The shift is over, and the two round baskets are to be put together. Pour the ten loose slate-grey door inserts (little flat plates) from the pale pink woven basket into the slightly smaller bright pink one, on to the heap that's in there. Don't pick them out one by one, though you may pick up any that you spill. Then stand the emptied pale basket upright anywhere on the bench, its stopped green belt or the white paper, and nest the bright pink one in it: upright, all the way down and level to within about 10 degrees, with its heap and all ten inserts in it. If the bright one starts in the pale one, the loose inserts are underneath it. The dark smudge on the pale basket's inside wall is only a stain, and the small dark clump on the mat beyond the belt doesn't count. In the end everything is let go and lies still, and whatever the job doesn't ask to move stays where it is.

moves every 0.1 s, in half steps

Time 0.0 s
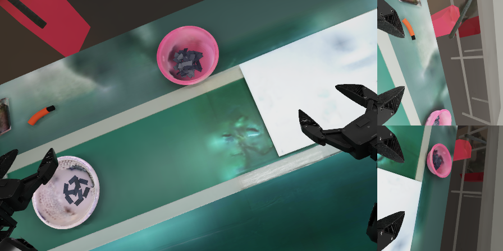C578 R552653296457556571585497553093e575648179 L384657269497558582600501502092e429651161

L501506484503490496500
L500514467507478493500
L500522451510470490493
L502526443510466490493e585508452
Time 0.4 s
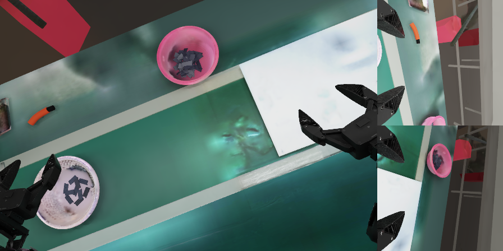C578 R552653296457556571585497553093e575648179 L384660263487553583598496518090e440653157

L500526441510464488490e551498417
L499526435508464489493
L492528430508462491492
L494530430508462489495
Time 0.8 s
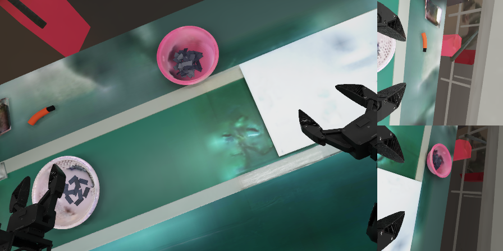C578 R552653296457556571585497553093e575648179 L384663253470548583590486540081e448650139

L492534428506462489492
L494534430506464489494
L501534435506466489492e522450406
L509538439506468487494e521448416
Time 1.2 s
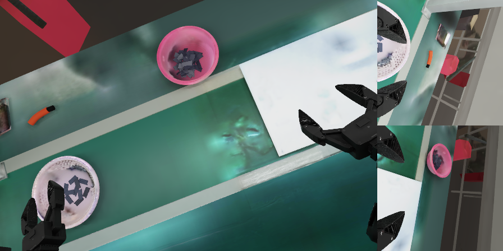C578 R552653296457556571585497553093e575648179 L382667241452545575575476562073e454642120

L510538441508470487492
L510538441508468487494
L510536441508466487493e516460454
L514536444508468487495e509464461
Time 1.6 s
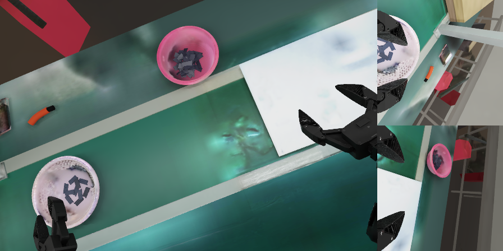C578 R552653296457556571585497553093e575648179 L382672229438544565556466576065e458634110

L513536445506468487493
L511534445508468487494
L507532446510466488492e505484485
L507538446508466487494e498490489
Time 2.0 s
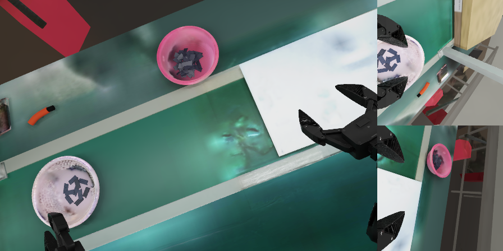C578 R552653296457556571585497553093e575648179 L382678217426545551532457584057e461630106

L507540459508472487492
L503538468508476489494
L499530473505478493500e493510507
L499524484505484495494e483512507
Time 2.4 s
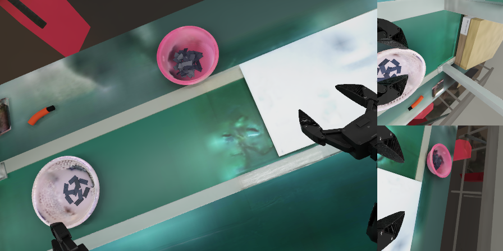C578 R552653296457556571585497553093e575648179 L381684210421547540515451586051e461631107

L499522492503490494495
L497520491503490496500
L497514493503490496500e473510503
L499514494503492496500e460508499
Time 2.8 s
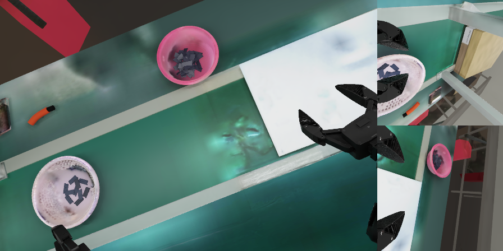C578 R552653296457556571585497553093e575648179 L380687208420548535507449586047e459633108

L500510500502496498500
L501514496502494498500
L499512496502494498500e469508503
L500508498e465504500
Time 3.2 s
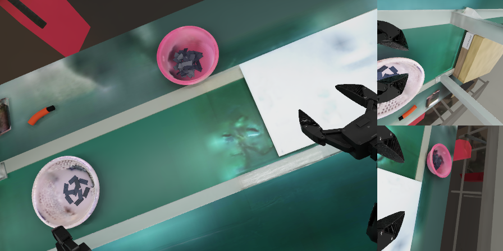C578 R552653296457556571585497553093e575648179 L380689207419548532503448585047e455634109

L501502506
hold
hold
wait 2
L497512506
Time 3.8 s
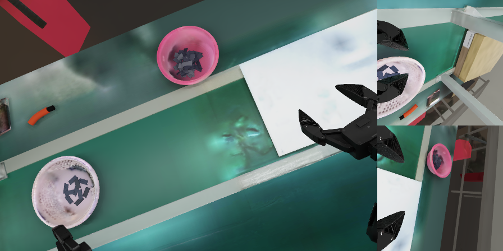C578 R552653296457556571585497553093e575648179 L380690207419549533503448585047e452634109

L492524509
L489534514e464518520
L489540516e453522524
L490536523
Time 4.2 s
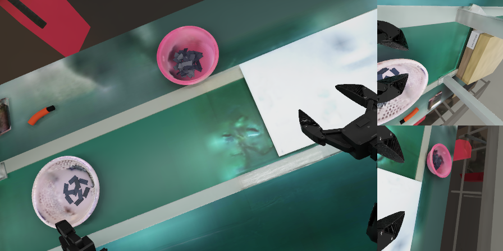C578 R552653296457556571585497553093e575648179 L378697210419549532503448585047e447637113

L492532521
L491524519e466514522
L493520515e458512519
L498510512500502500460
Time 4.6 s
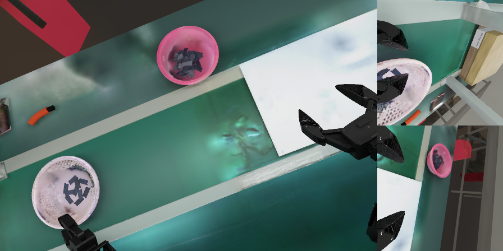C578 R552653296457556571585497553093e575648179 L376701213419549533503448585043e442640116

L501504504500500500460
L500500500500500500463
L500500502500500500482
L500500500500500500496
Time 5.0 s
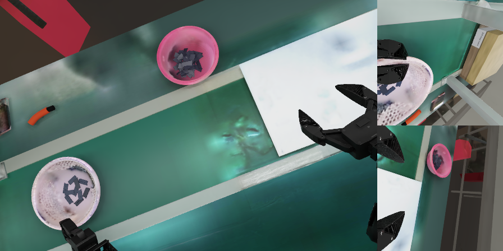C578 R552653296457556571585497553093e575648179 L376701213419549533503448585004e441640117

hold
hold
hold
L500480500
L500460500
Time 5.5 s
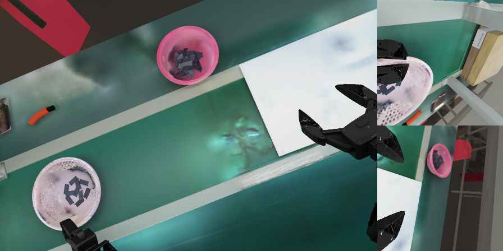C578 R552653296457556571585497553093e575648179 L377700213419550532502448586004e440640116

L498436502
L496426501e467480480
L495422503e465480480
L497420506
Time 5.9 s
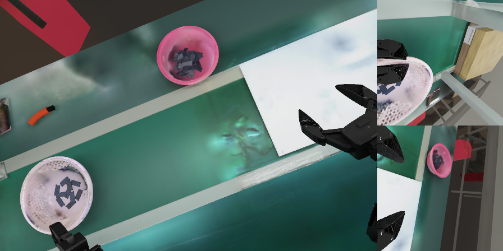C578 R552653296457556571585497553093e575648179 L377687213419550532502448586004e435636112

L497426504
L495428503
L495456503
L495478503
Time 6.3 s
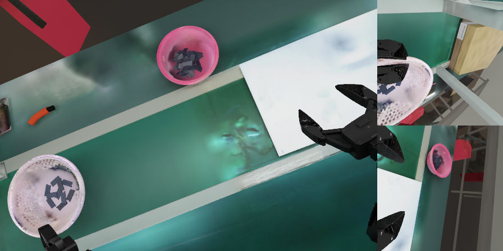C578 R552653296457556571585497553093e575648179 L377677213419549532502448585004e432634110

L498494500
L498494500
L498494502
L496494501
L496496501
hold
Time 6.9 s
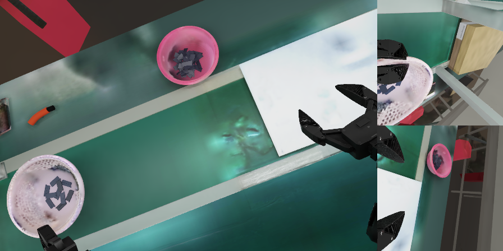C578 R552653296457556571585497553093e575648179 L377676213419549532503448585004e432634111

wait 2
L509500518500502500497
L518502536500504500497
L529506554499506496497
L534510561497508493497
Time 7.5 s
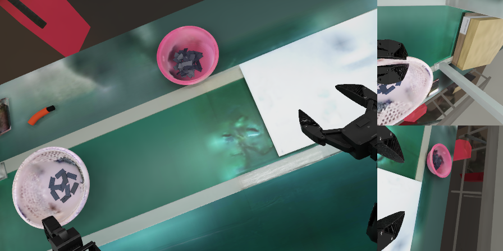C578 R552653296457556571585497553093e575648179 L380677221420550534505449586004e433638115

Re517494497 L535506567499508496497
Re519494497 L537508567498508498497e520534546
R504500499 L537506569498510498497e522532546
L535504569500510498497
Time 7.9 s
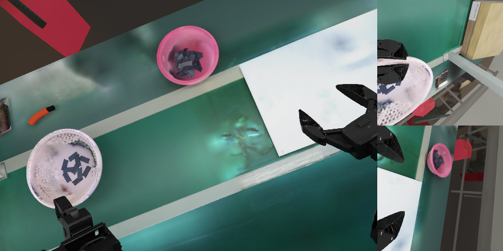C578 R552653296457556571585497553093e577648178 L386677234423551539510450586004e435644124

L532502571500512498497
L534504571498512500497
Re519494497 L534502571498514500497
Re521492496 L534502571498514500497
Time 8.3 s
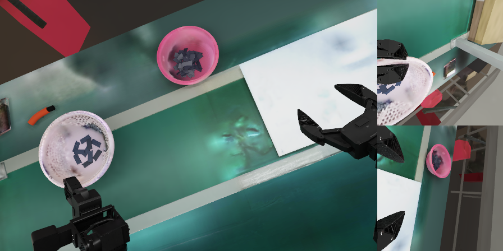C578 R552653296457555571585497553093e578647178 L392677248427551545518451585004e434648134

R504502499 L532500571498516500497
L532498571496518499497
L532496573496520499497
L528494572496520501497
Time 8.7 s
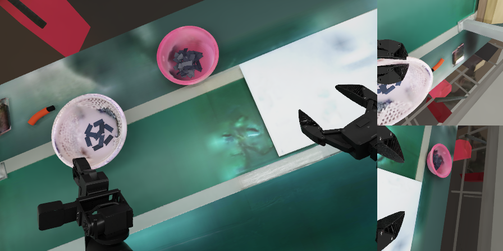C578 R552653296457556571585497553093e579647178 L398677261433553552528453584004e432650143

L528492572496520501497
Re518494499 L528490572496522501497
Re519492497 L526486571495524503497
L524486571493524505497
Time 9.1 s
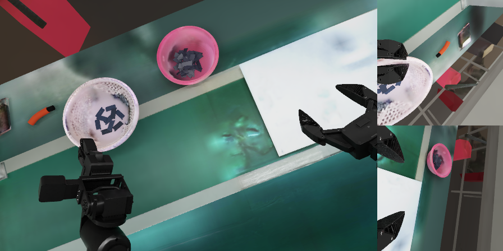C578 R552653296457556571585497553093e581646178 L403675275441554560542457580004e427650152

L524484571493526505497
L526482571493526505497
L523480569491526507497
L525478569490528508497
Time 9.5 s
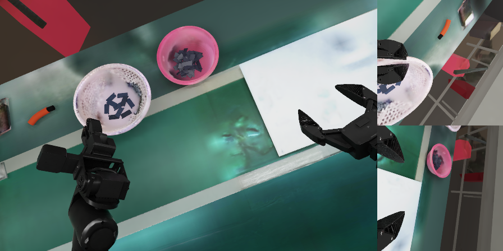C578 R552653296457556571585497553093e582646178 L408672289451556567558464573004e421649163

Re516492499 L523474569490528510497
Re519492497 L525474569490528510497
L525470567490528512497
L527470566489526514497e490478571
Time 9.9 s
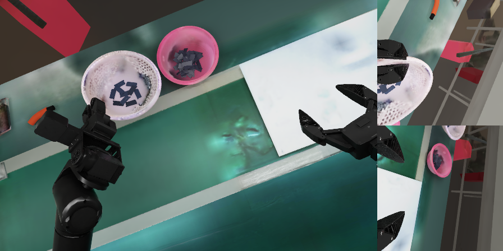C578 R552653296457556571585497553093e584645177 L413667302460558571574475563004e416644176

L527470566489524516497e495476574
L531470566489524516497
L527468568489526518497
Re516492499 L527470570488526520497
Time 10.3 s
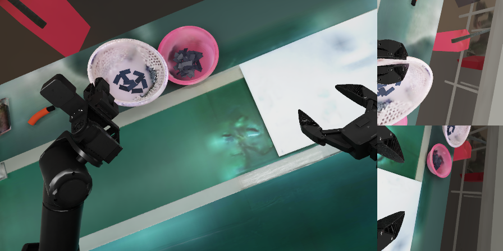C578 R552653296457555571585497553093e584645177 L417662315465559572586490550004e414638191

Re518492499 L525470569488524522497
L529470568488524524497
L529470566489524527497
L531470566489526529497
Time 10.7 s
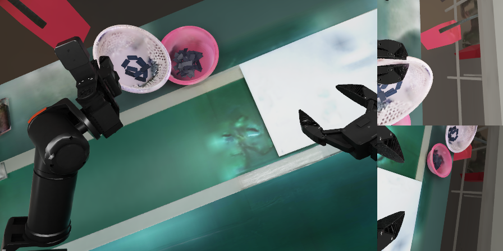C578 R552653296457556571585497553093e586644177 L422657328467559573593510535004e414627205

L532474560491524529497
L533472554493522529497
Re516492499 L537480547493522529497
Re518490499 L537480543493522529497
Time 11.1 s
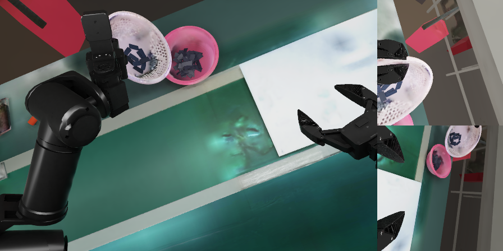C578 R552653296457555571585497553093e587643177 L428652338467556575593530519004e417617216

L538482539493522529497
L540482537495520528497
L543482534497520528497
L544482530497520528497
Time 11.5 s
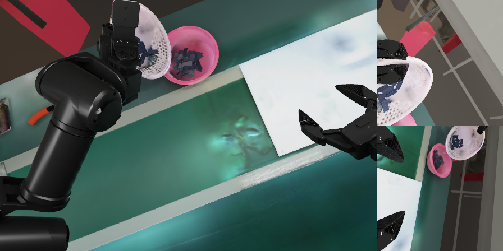C578 R552653296457556571585497553093e588643177 L435649345467552579588548505004e422609223

L546482526500522526497
Re518490499 L547482524501522527497
Re518490499 L547486520501520527497
R504500499 L552486519501520527497e521468518
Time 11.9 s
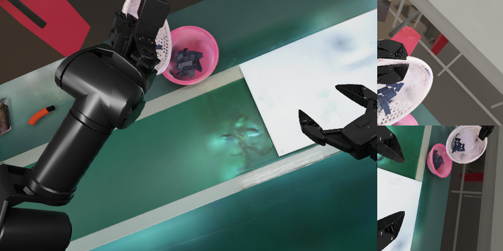C578 R552653296457556571585497553093e590642176 L443645350470546583578563493004e426604227

L554486517503522527497e518472515
L550488515503522529497
L549492508503522527497
L554492505506522525497
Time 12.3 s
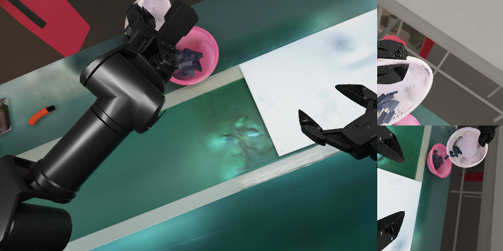C578 R552653296457556571585497553093e590642176 L453643353475539589563576485004e428600229

Re518490499 L553492501508522526497
Re518488499 L555496497508522526497
L556498495508522524497
L550500492508520522497
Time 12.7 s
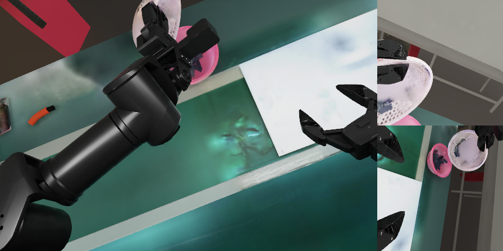C578 R552653296457556571585497553093e592641176 L462642353483530594547586481004e428599229

L534502494506514515497
L525502494504512513497
L521500494506510513497
Re516490499 L522502492506510511497
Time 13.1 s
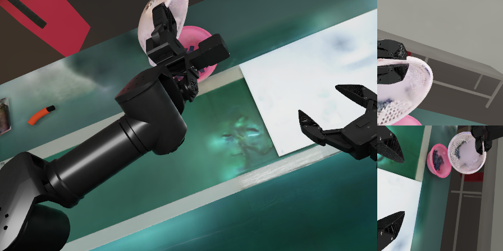C578 R552653296457555571585497553093e592640176 L468642351489525596538591481004e428599229

Re518488499 L517504493505508509497
L509502495503506507497
L507500497503504507497
L507500495503506507497
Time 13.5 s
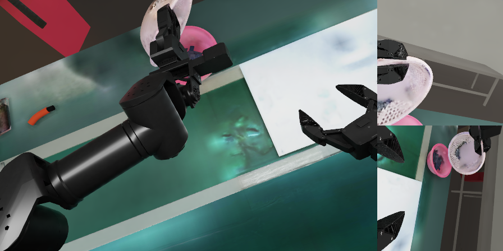C578 R552653296457556571585497553093e594639176 L471642350492522597533593481004e427599229

L511502494503506507497e495512495
L509502495503506507497e497514495
L507508493
Re514490500 L503504496
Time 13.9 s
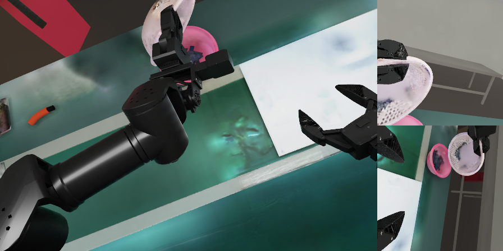C578 R552653296457555571585497553093e594639176 L472642350494521598529594482004e427601228

Re512492500
hold
hold
hold
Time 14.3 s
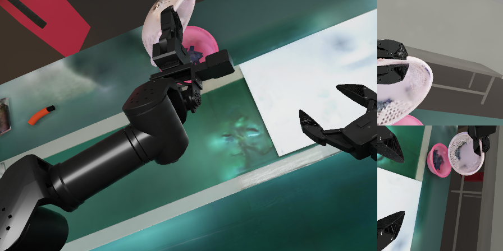C578 R552653296457556571585497553093e596638176 L472642349494521598529594482004e427601228

hold
hold
hold
hold
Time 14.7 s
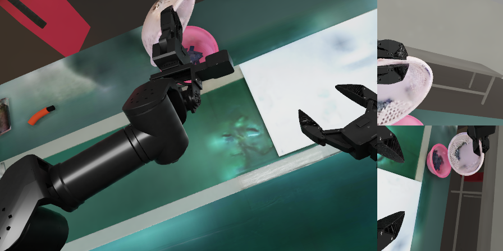C578 R552653296457556571585497553093e596638176 L472642349494521598529594482004e427601228

L489500504499496496497
L478498510494490489497
L459496515489482480497
L448492517488478474497
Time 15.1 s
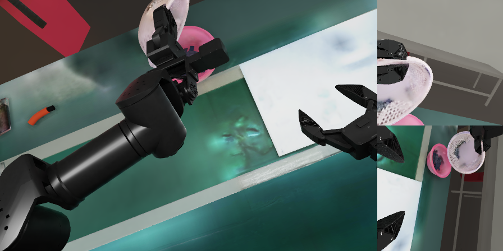C578 R552653296457556571585497553093e596638176 L467642351488526596539590480004e427601228

L441498512487478469497
L440502506486480465497
Re512492500 L438506493488482465497
Re514490500 L433506486490482466497
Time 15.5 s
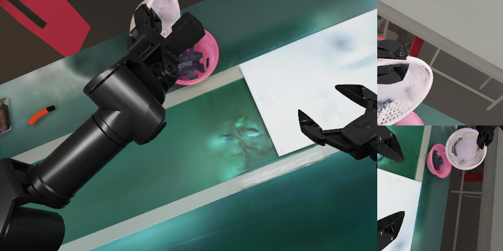C578 R552653296457556571585497553093e597637176 L456643351483539591561576479004e423602227

L439512475488484463497
L442512470490486462497
L448516463492488462497e448536461
L451522457490490462497e447540454
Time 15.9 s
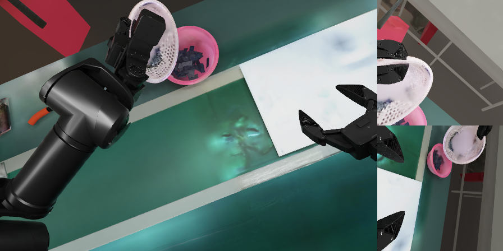C578 R552653296457556571585497553093e597637176 L445647344487549586580557480004e414606220

L460526448491492460497
L461522447493494460497
R485508514497506504500 L467522442493496460497
R471518527497510506500 L470520440493498460497
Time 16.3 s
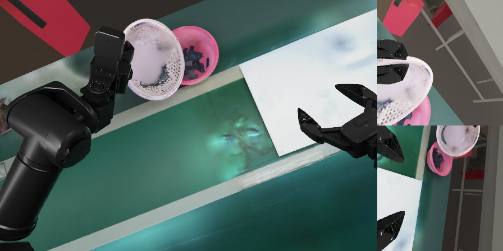C578 R551654297459556572586498551093e595639178 L440653333499557582593531480004e403613209

R451520538496512510491e465534549 L480520438493500460497
R446526541494514511491e454536553 L483524436492502462497
R442524543494514513487 L494528438492506462497
R442524543494514513490 L498530439492508462497e471528432
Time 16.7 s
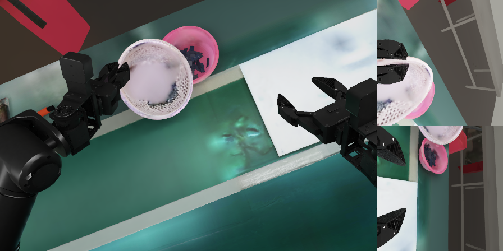C578 R542660306463556574591506541082e586646187 L439658320518560578597503475004e394618196

R442524545494514511489 L508532441490510464497e480526440
R442524545494514511492 L516534444490512464497
R440524544494514513490e449516538 L525530462491518468497
R444524543494516513493e457510535 L527532472489524472497
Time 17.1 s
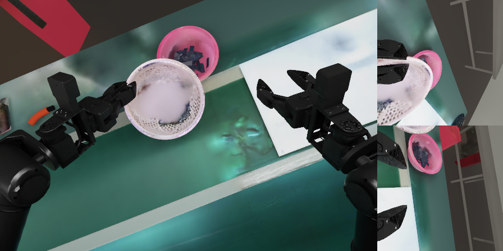C578 R532665315468557576595514529071e573650195 L445665310542558570590477464004e392621188

R448526544494516511489 L534534479488526476497
R442526543494514511492 L538534482490526478497
R442526543494514511489 L548540482489524480497
R444526543494514511493e458502529 L548546482489522482497
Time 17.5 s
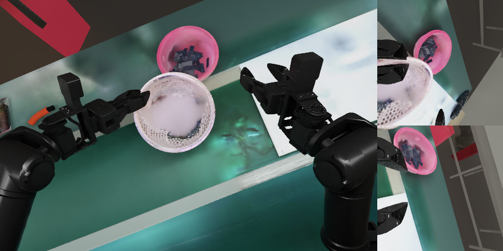C578 R523671323473558577596522517060e561652201 L453673306563555555578461451004e394621192

R444526543494514511491e470498531 L543552483490520486497
R446530541494512509493 L539556484492518488497
R445530539494512509491 L537558486493514491497
R445530539497512508494 L533560487493512491497
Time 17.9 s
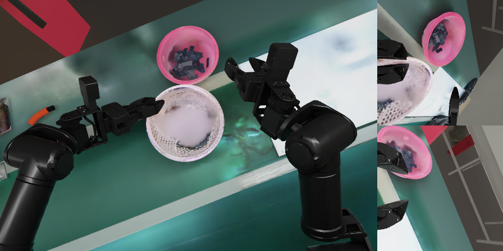C578 R513677332477559577596529506050e554651207 L460685303573552544568453444004e399623196

R463516524497506506500e498496524 L520536491495508493497
R466518519497502504495 L513534494496504497497
R473518528500506502495 L510532500500504498497e525518508
R464522522497504504500 L513538494498504498497e529520509
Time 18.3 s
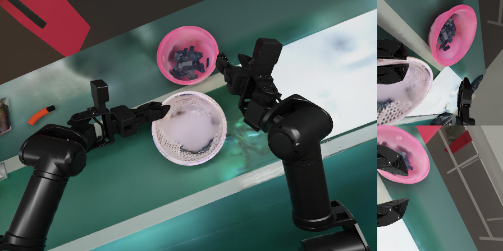C578 R507681337479560577595532501045e552651211 L462693301575553540565451443004e403625199

R476510512e514494523 L511520498
R483506513500502502500e524494524 L504512503
R485510514500502500500 L501512504
R480512511 L502516500
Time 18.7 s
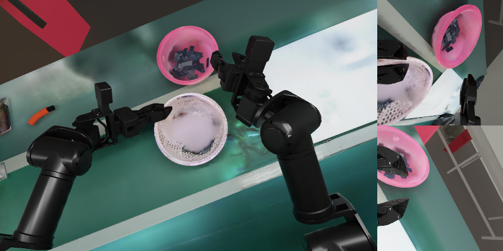C578 R504683339479560577594533499044e554650215 L463697301575552540565450443004e406627199

R484508509498502502500e513494520 L504516499
R486504508e523494522 L504512499
R488506508 L504510501
R488506508 L504508499
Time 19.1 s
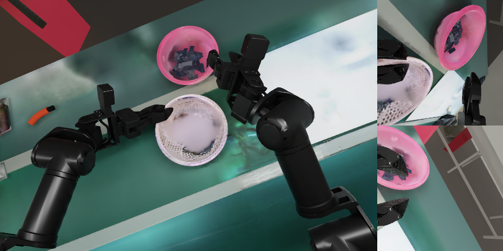C578 R502685341480561577594534498044e556649218 L463700301575552540565450443004e407628200

R488504508500502502500 L504508499
R491502507e523492518 L504508499
R491500503e528494517 L502506498
L502504498
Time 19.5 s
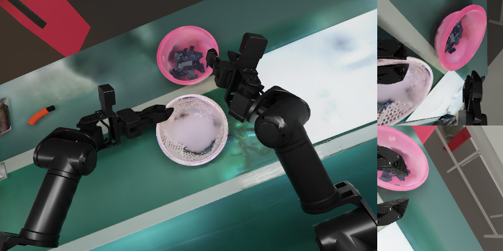C578 R501686342480561577594534497044e559648220 L463701301576552540565450443004e408628200

R494498499 L502502498
hold
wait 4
R494516509 L500504498500502500537
R489530516 L500504498500502498537
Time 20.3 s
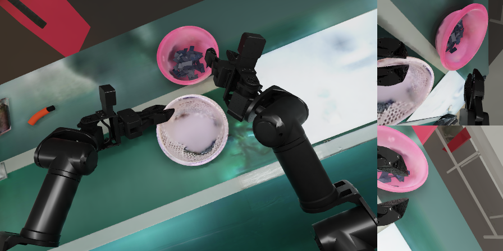C578 R500687343480560577594535497044e558647221 L464702301576552539564449443018e409628201

R485542514 L500500500500500498531
R483542513e508490526 L499492504500500500513
R486540512e514488527 L489478506
R492536509 L478464508
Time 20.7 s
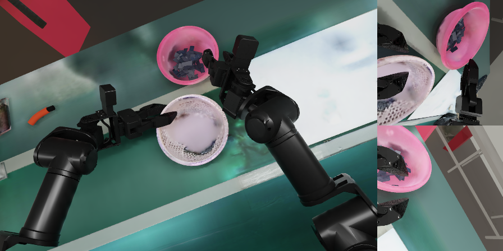C578 R497695346480560577594535497044e558646225 L463700300576552538564449443039e408627201

R491520503500498498460 L463452514
R496508499500500500460 L457446515
R498500500500500500466e516492513 L452444518
R498502500500500500486e522492516 L448448519
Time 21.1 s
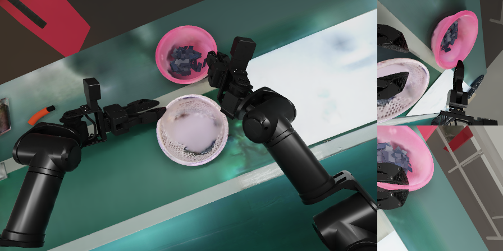C578 R496696346480560577594535497007e559645226 L456692302576552538564449442039e403623201

R502502500500498498495 L446454521502498498506
R500502498500498498495 L441458522502496498506
R500502498498500500495 L440460520502498500507
L440460520
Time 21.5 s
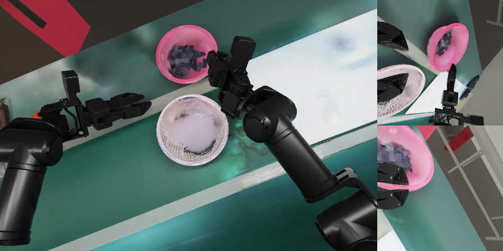C578 R496696347480560577594535497007e560644228 L446684305577551539564449442046e401619203

R500486500e522490514 L442460520502498500505
R502470500e526490515 L444464517
R500450502 L463478512
R495436503 L483490507
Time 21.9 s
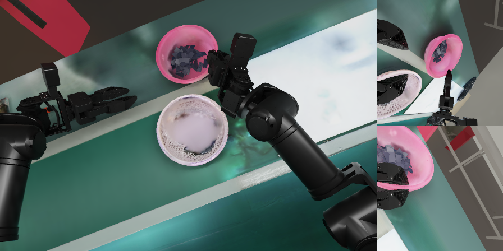C578 R497691345480562576594534497006e563643229 L438679308576551540564449443049e400615205

R497452508 L496496501
R501458508 L500496502
R501462504 L500496502
R499456506 L498496502
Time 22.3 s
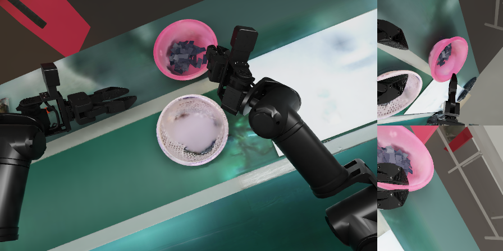C578 R497684346480562576594534497006e565642230 L438679308576551540564449443049e400615205

R499464506e514490513 L498496502
R499470504e516490513
R499474504
R497476504
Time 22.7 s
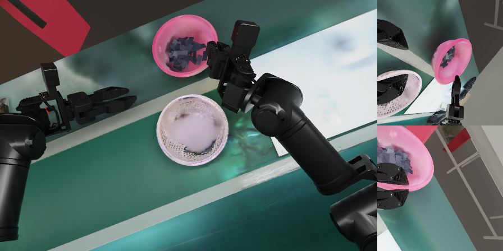C578 R497680346480561577594534497006e566641232 L438679308576551540564449443049e400615205

R497478504
R499478504
R499478504
R499478504
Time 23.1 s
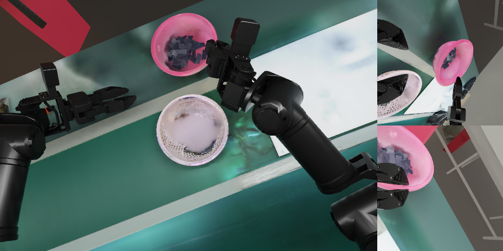C578 R497678346480561576594534497006e566641232 L438679308576551540564449443049e400614205

R499484504
R499486504
R501492504
R501492504
R499492504
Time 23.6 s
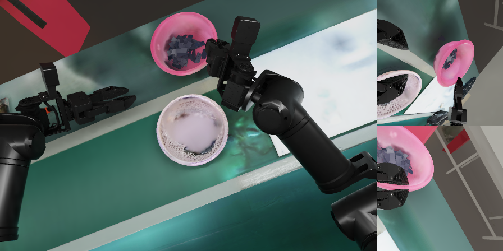C578 R497676346480561577594534497006e567641233 L438679308576551540564449443049e400614205

R500494502
R500496502
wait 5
R501498482502490502495
R500498465501480504495
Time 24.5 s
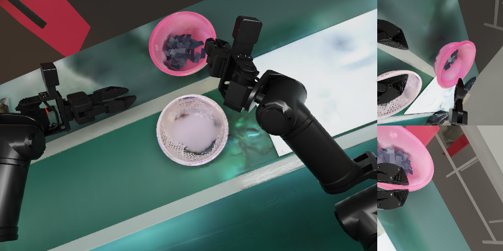C578 R496675344475560576593536502006e570640232 L438679308576551540564449443049e400614205

R505506446499470506495
R505506438499466508495
R507504434499464504495
R502504431500464502495
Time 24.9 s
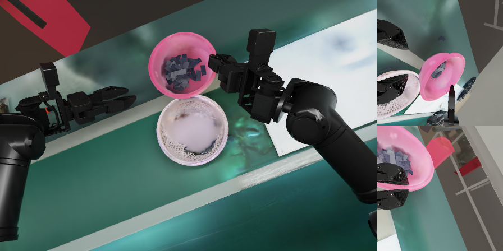C578 R495675332454558567588540525006e584638228 L438679308576551540564449443049e400614205

R498504431500464502495e554484481
R496506430500464500495e545482483
R496504430500464498495
R497502433500464498495
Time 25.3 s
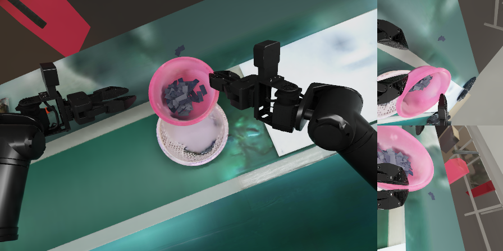C578 R494675318438558553578541547006e594634226 L438679308576551540564449443049e400614205

R495504432500464498496
R494508430498464498496
R495522434498468500496
R495536444498470500496
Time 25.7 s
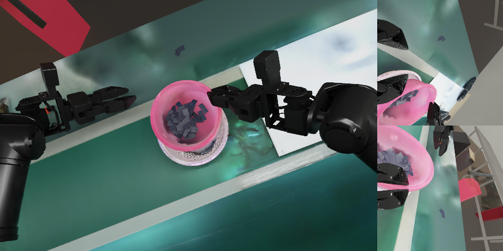C578 R492677305426557536564541565006e600629226 L438679308576551540564449443049e400614205

R498558463498482500496
R502570486498494500496e487522483
R503566492e481526482
R501558494494502501496
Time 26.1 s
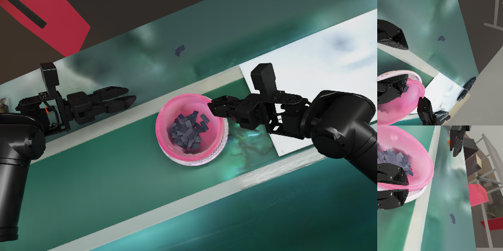C578 R492688302425558531560541568006e599631224 L438679308576551540564449443049e400614205

R502540498
R501532496
R500518498500500500520
R500514498500500500520
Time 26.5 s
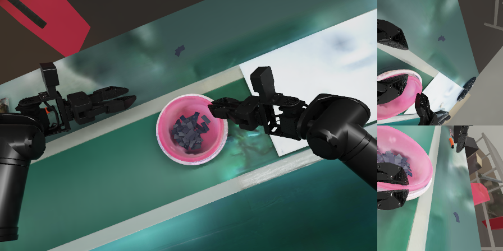C578 R492692302424557532560542568013e597632223 L438679308576551540564449443049e400614205

R500508498498500500516
R503506494498500500506
R511490498
R520474501
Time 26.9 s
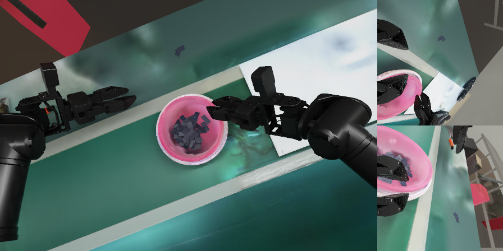C578 R493691302424557531560543568023e598632223 L438679308576551540564449443049e400614205

R530458505500500498511
R536454502500500498511
R538452503500500500522
R540456501498500498517
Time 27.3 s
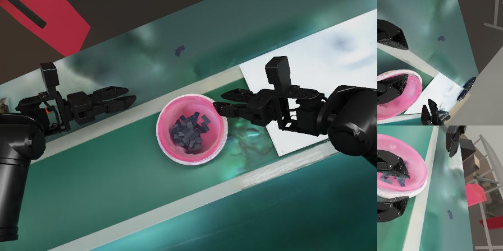C578 R499681303424557531560543568040e604626223 L438679308576551540564449443049e400614205

R539456499498500498524e524480490
R536454500500500498517e522482488
R523474498500500500511
R510494500500500500505
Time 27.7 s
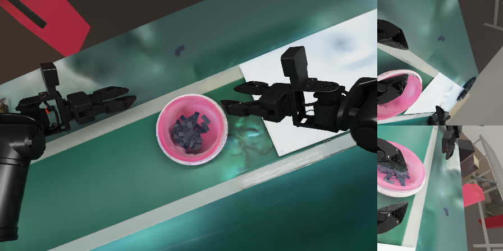C578 R504673303424557531560542568059e608623222 L438679308576551540564449443049e400614205

R503508496
R502506498
R502506498
R502506498
R502506498
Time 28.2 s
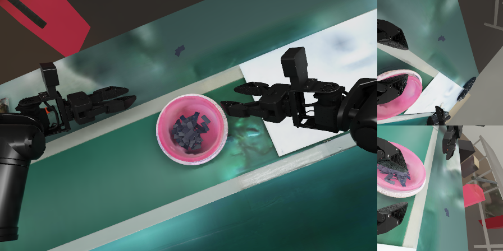C578 R504673303424557531560542568060e608623222 L438679308576551540564449443049e400614205

R502504498
hold
hold
hold
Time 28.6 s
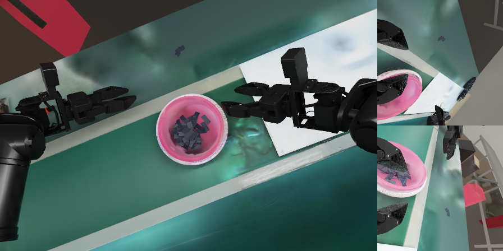C578 R504674303424557531560542568060e608623222 L438679308576551540564449443049e400614205

hold
hold
hold
hold
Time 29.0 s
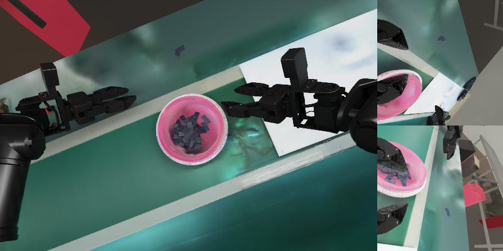C578 R504674303424558531560543568060e608623222 L438679308576551540564449443049e400614205

hold
hold
hold
hold
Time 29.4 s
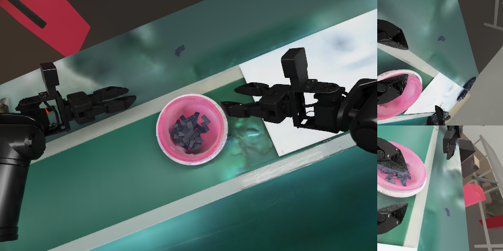C578 R504674303424557531560543568060e608623222 L438679308576551540564449443049e400614205

hold
hold
hold
hold
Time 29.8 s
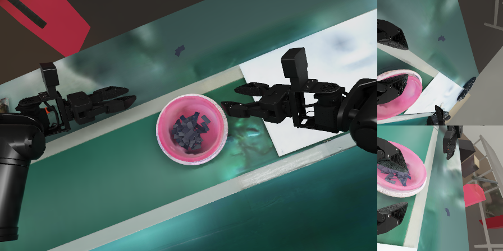C578 R504674303424557531560542568060e608623222 L438679308576551540564449443049e400614205

done
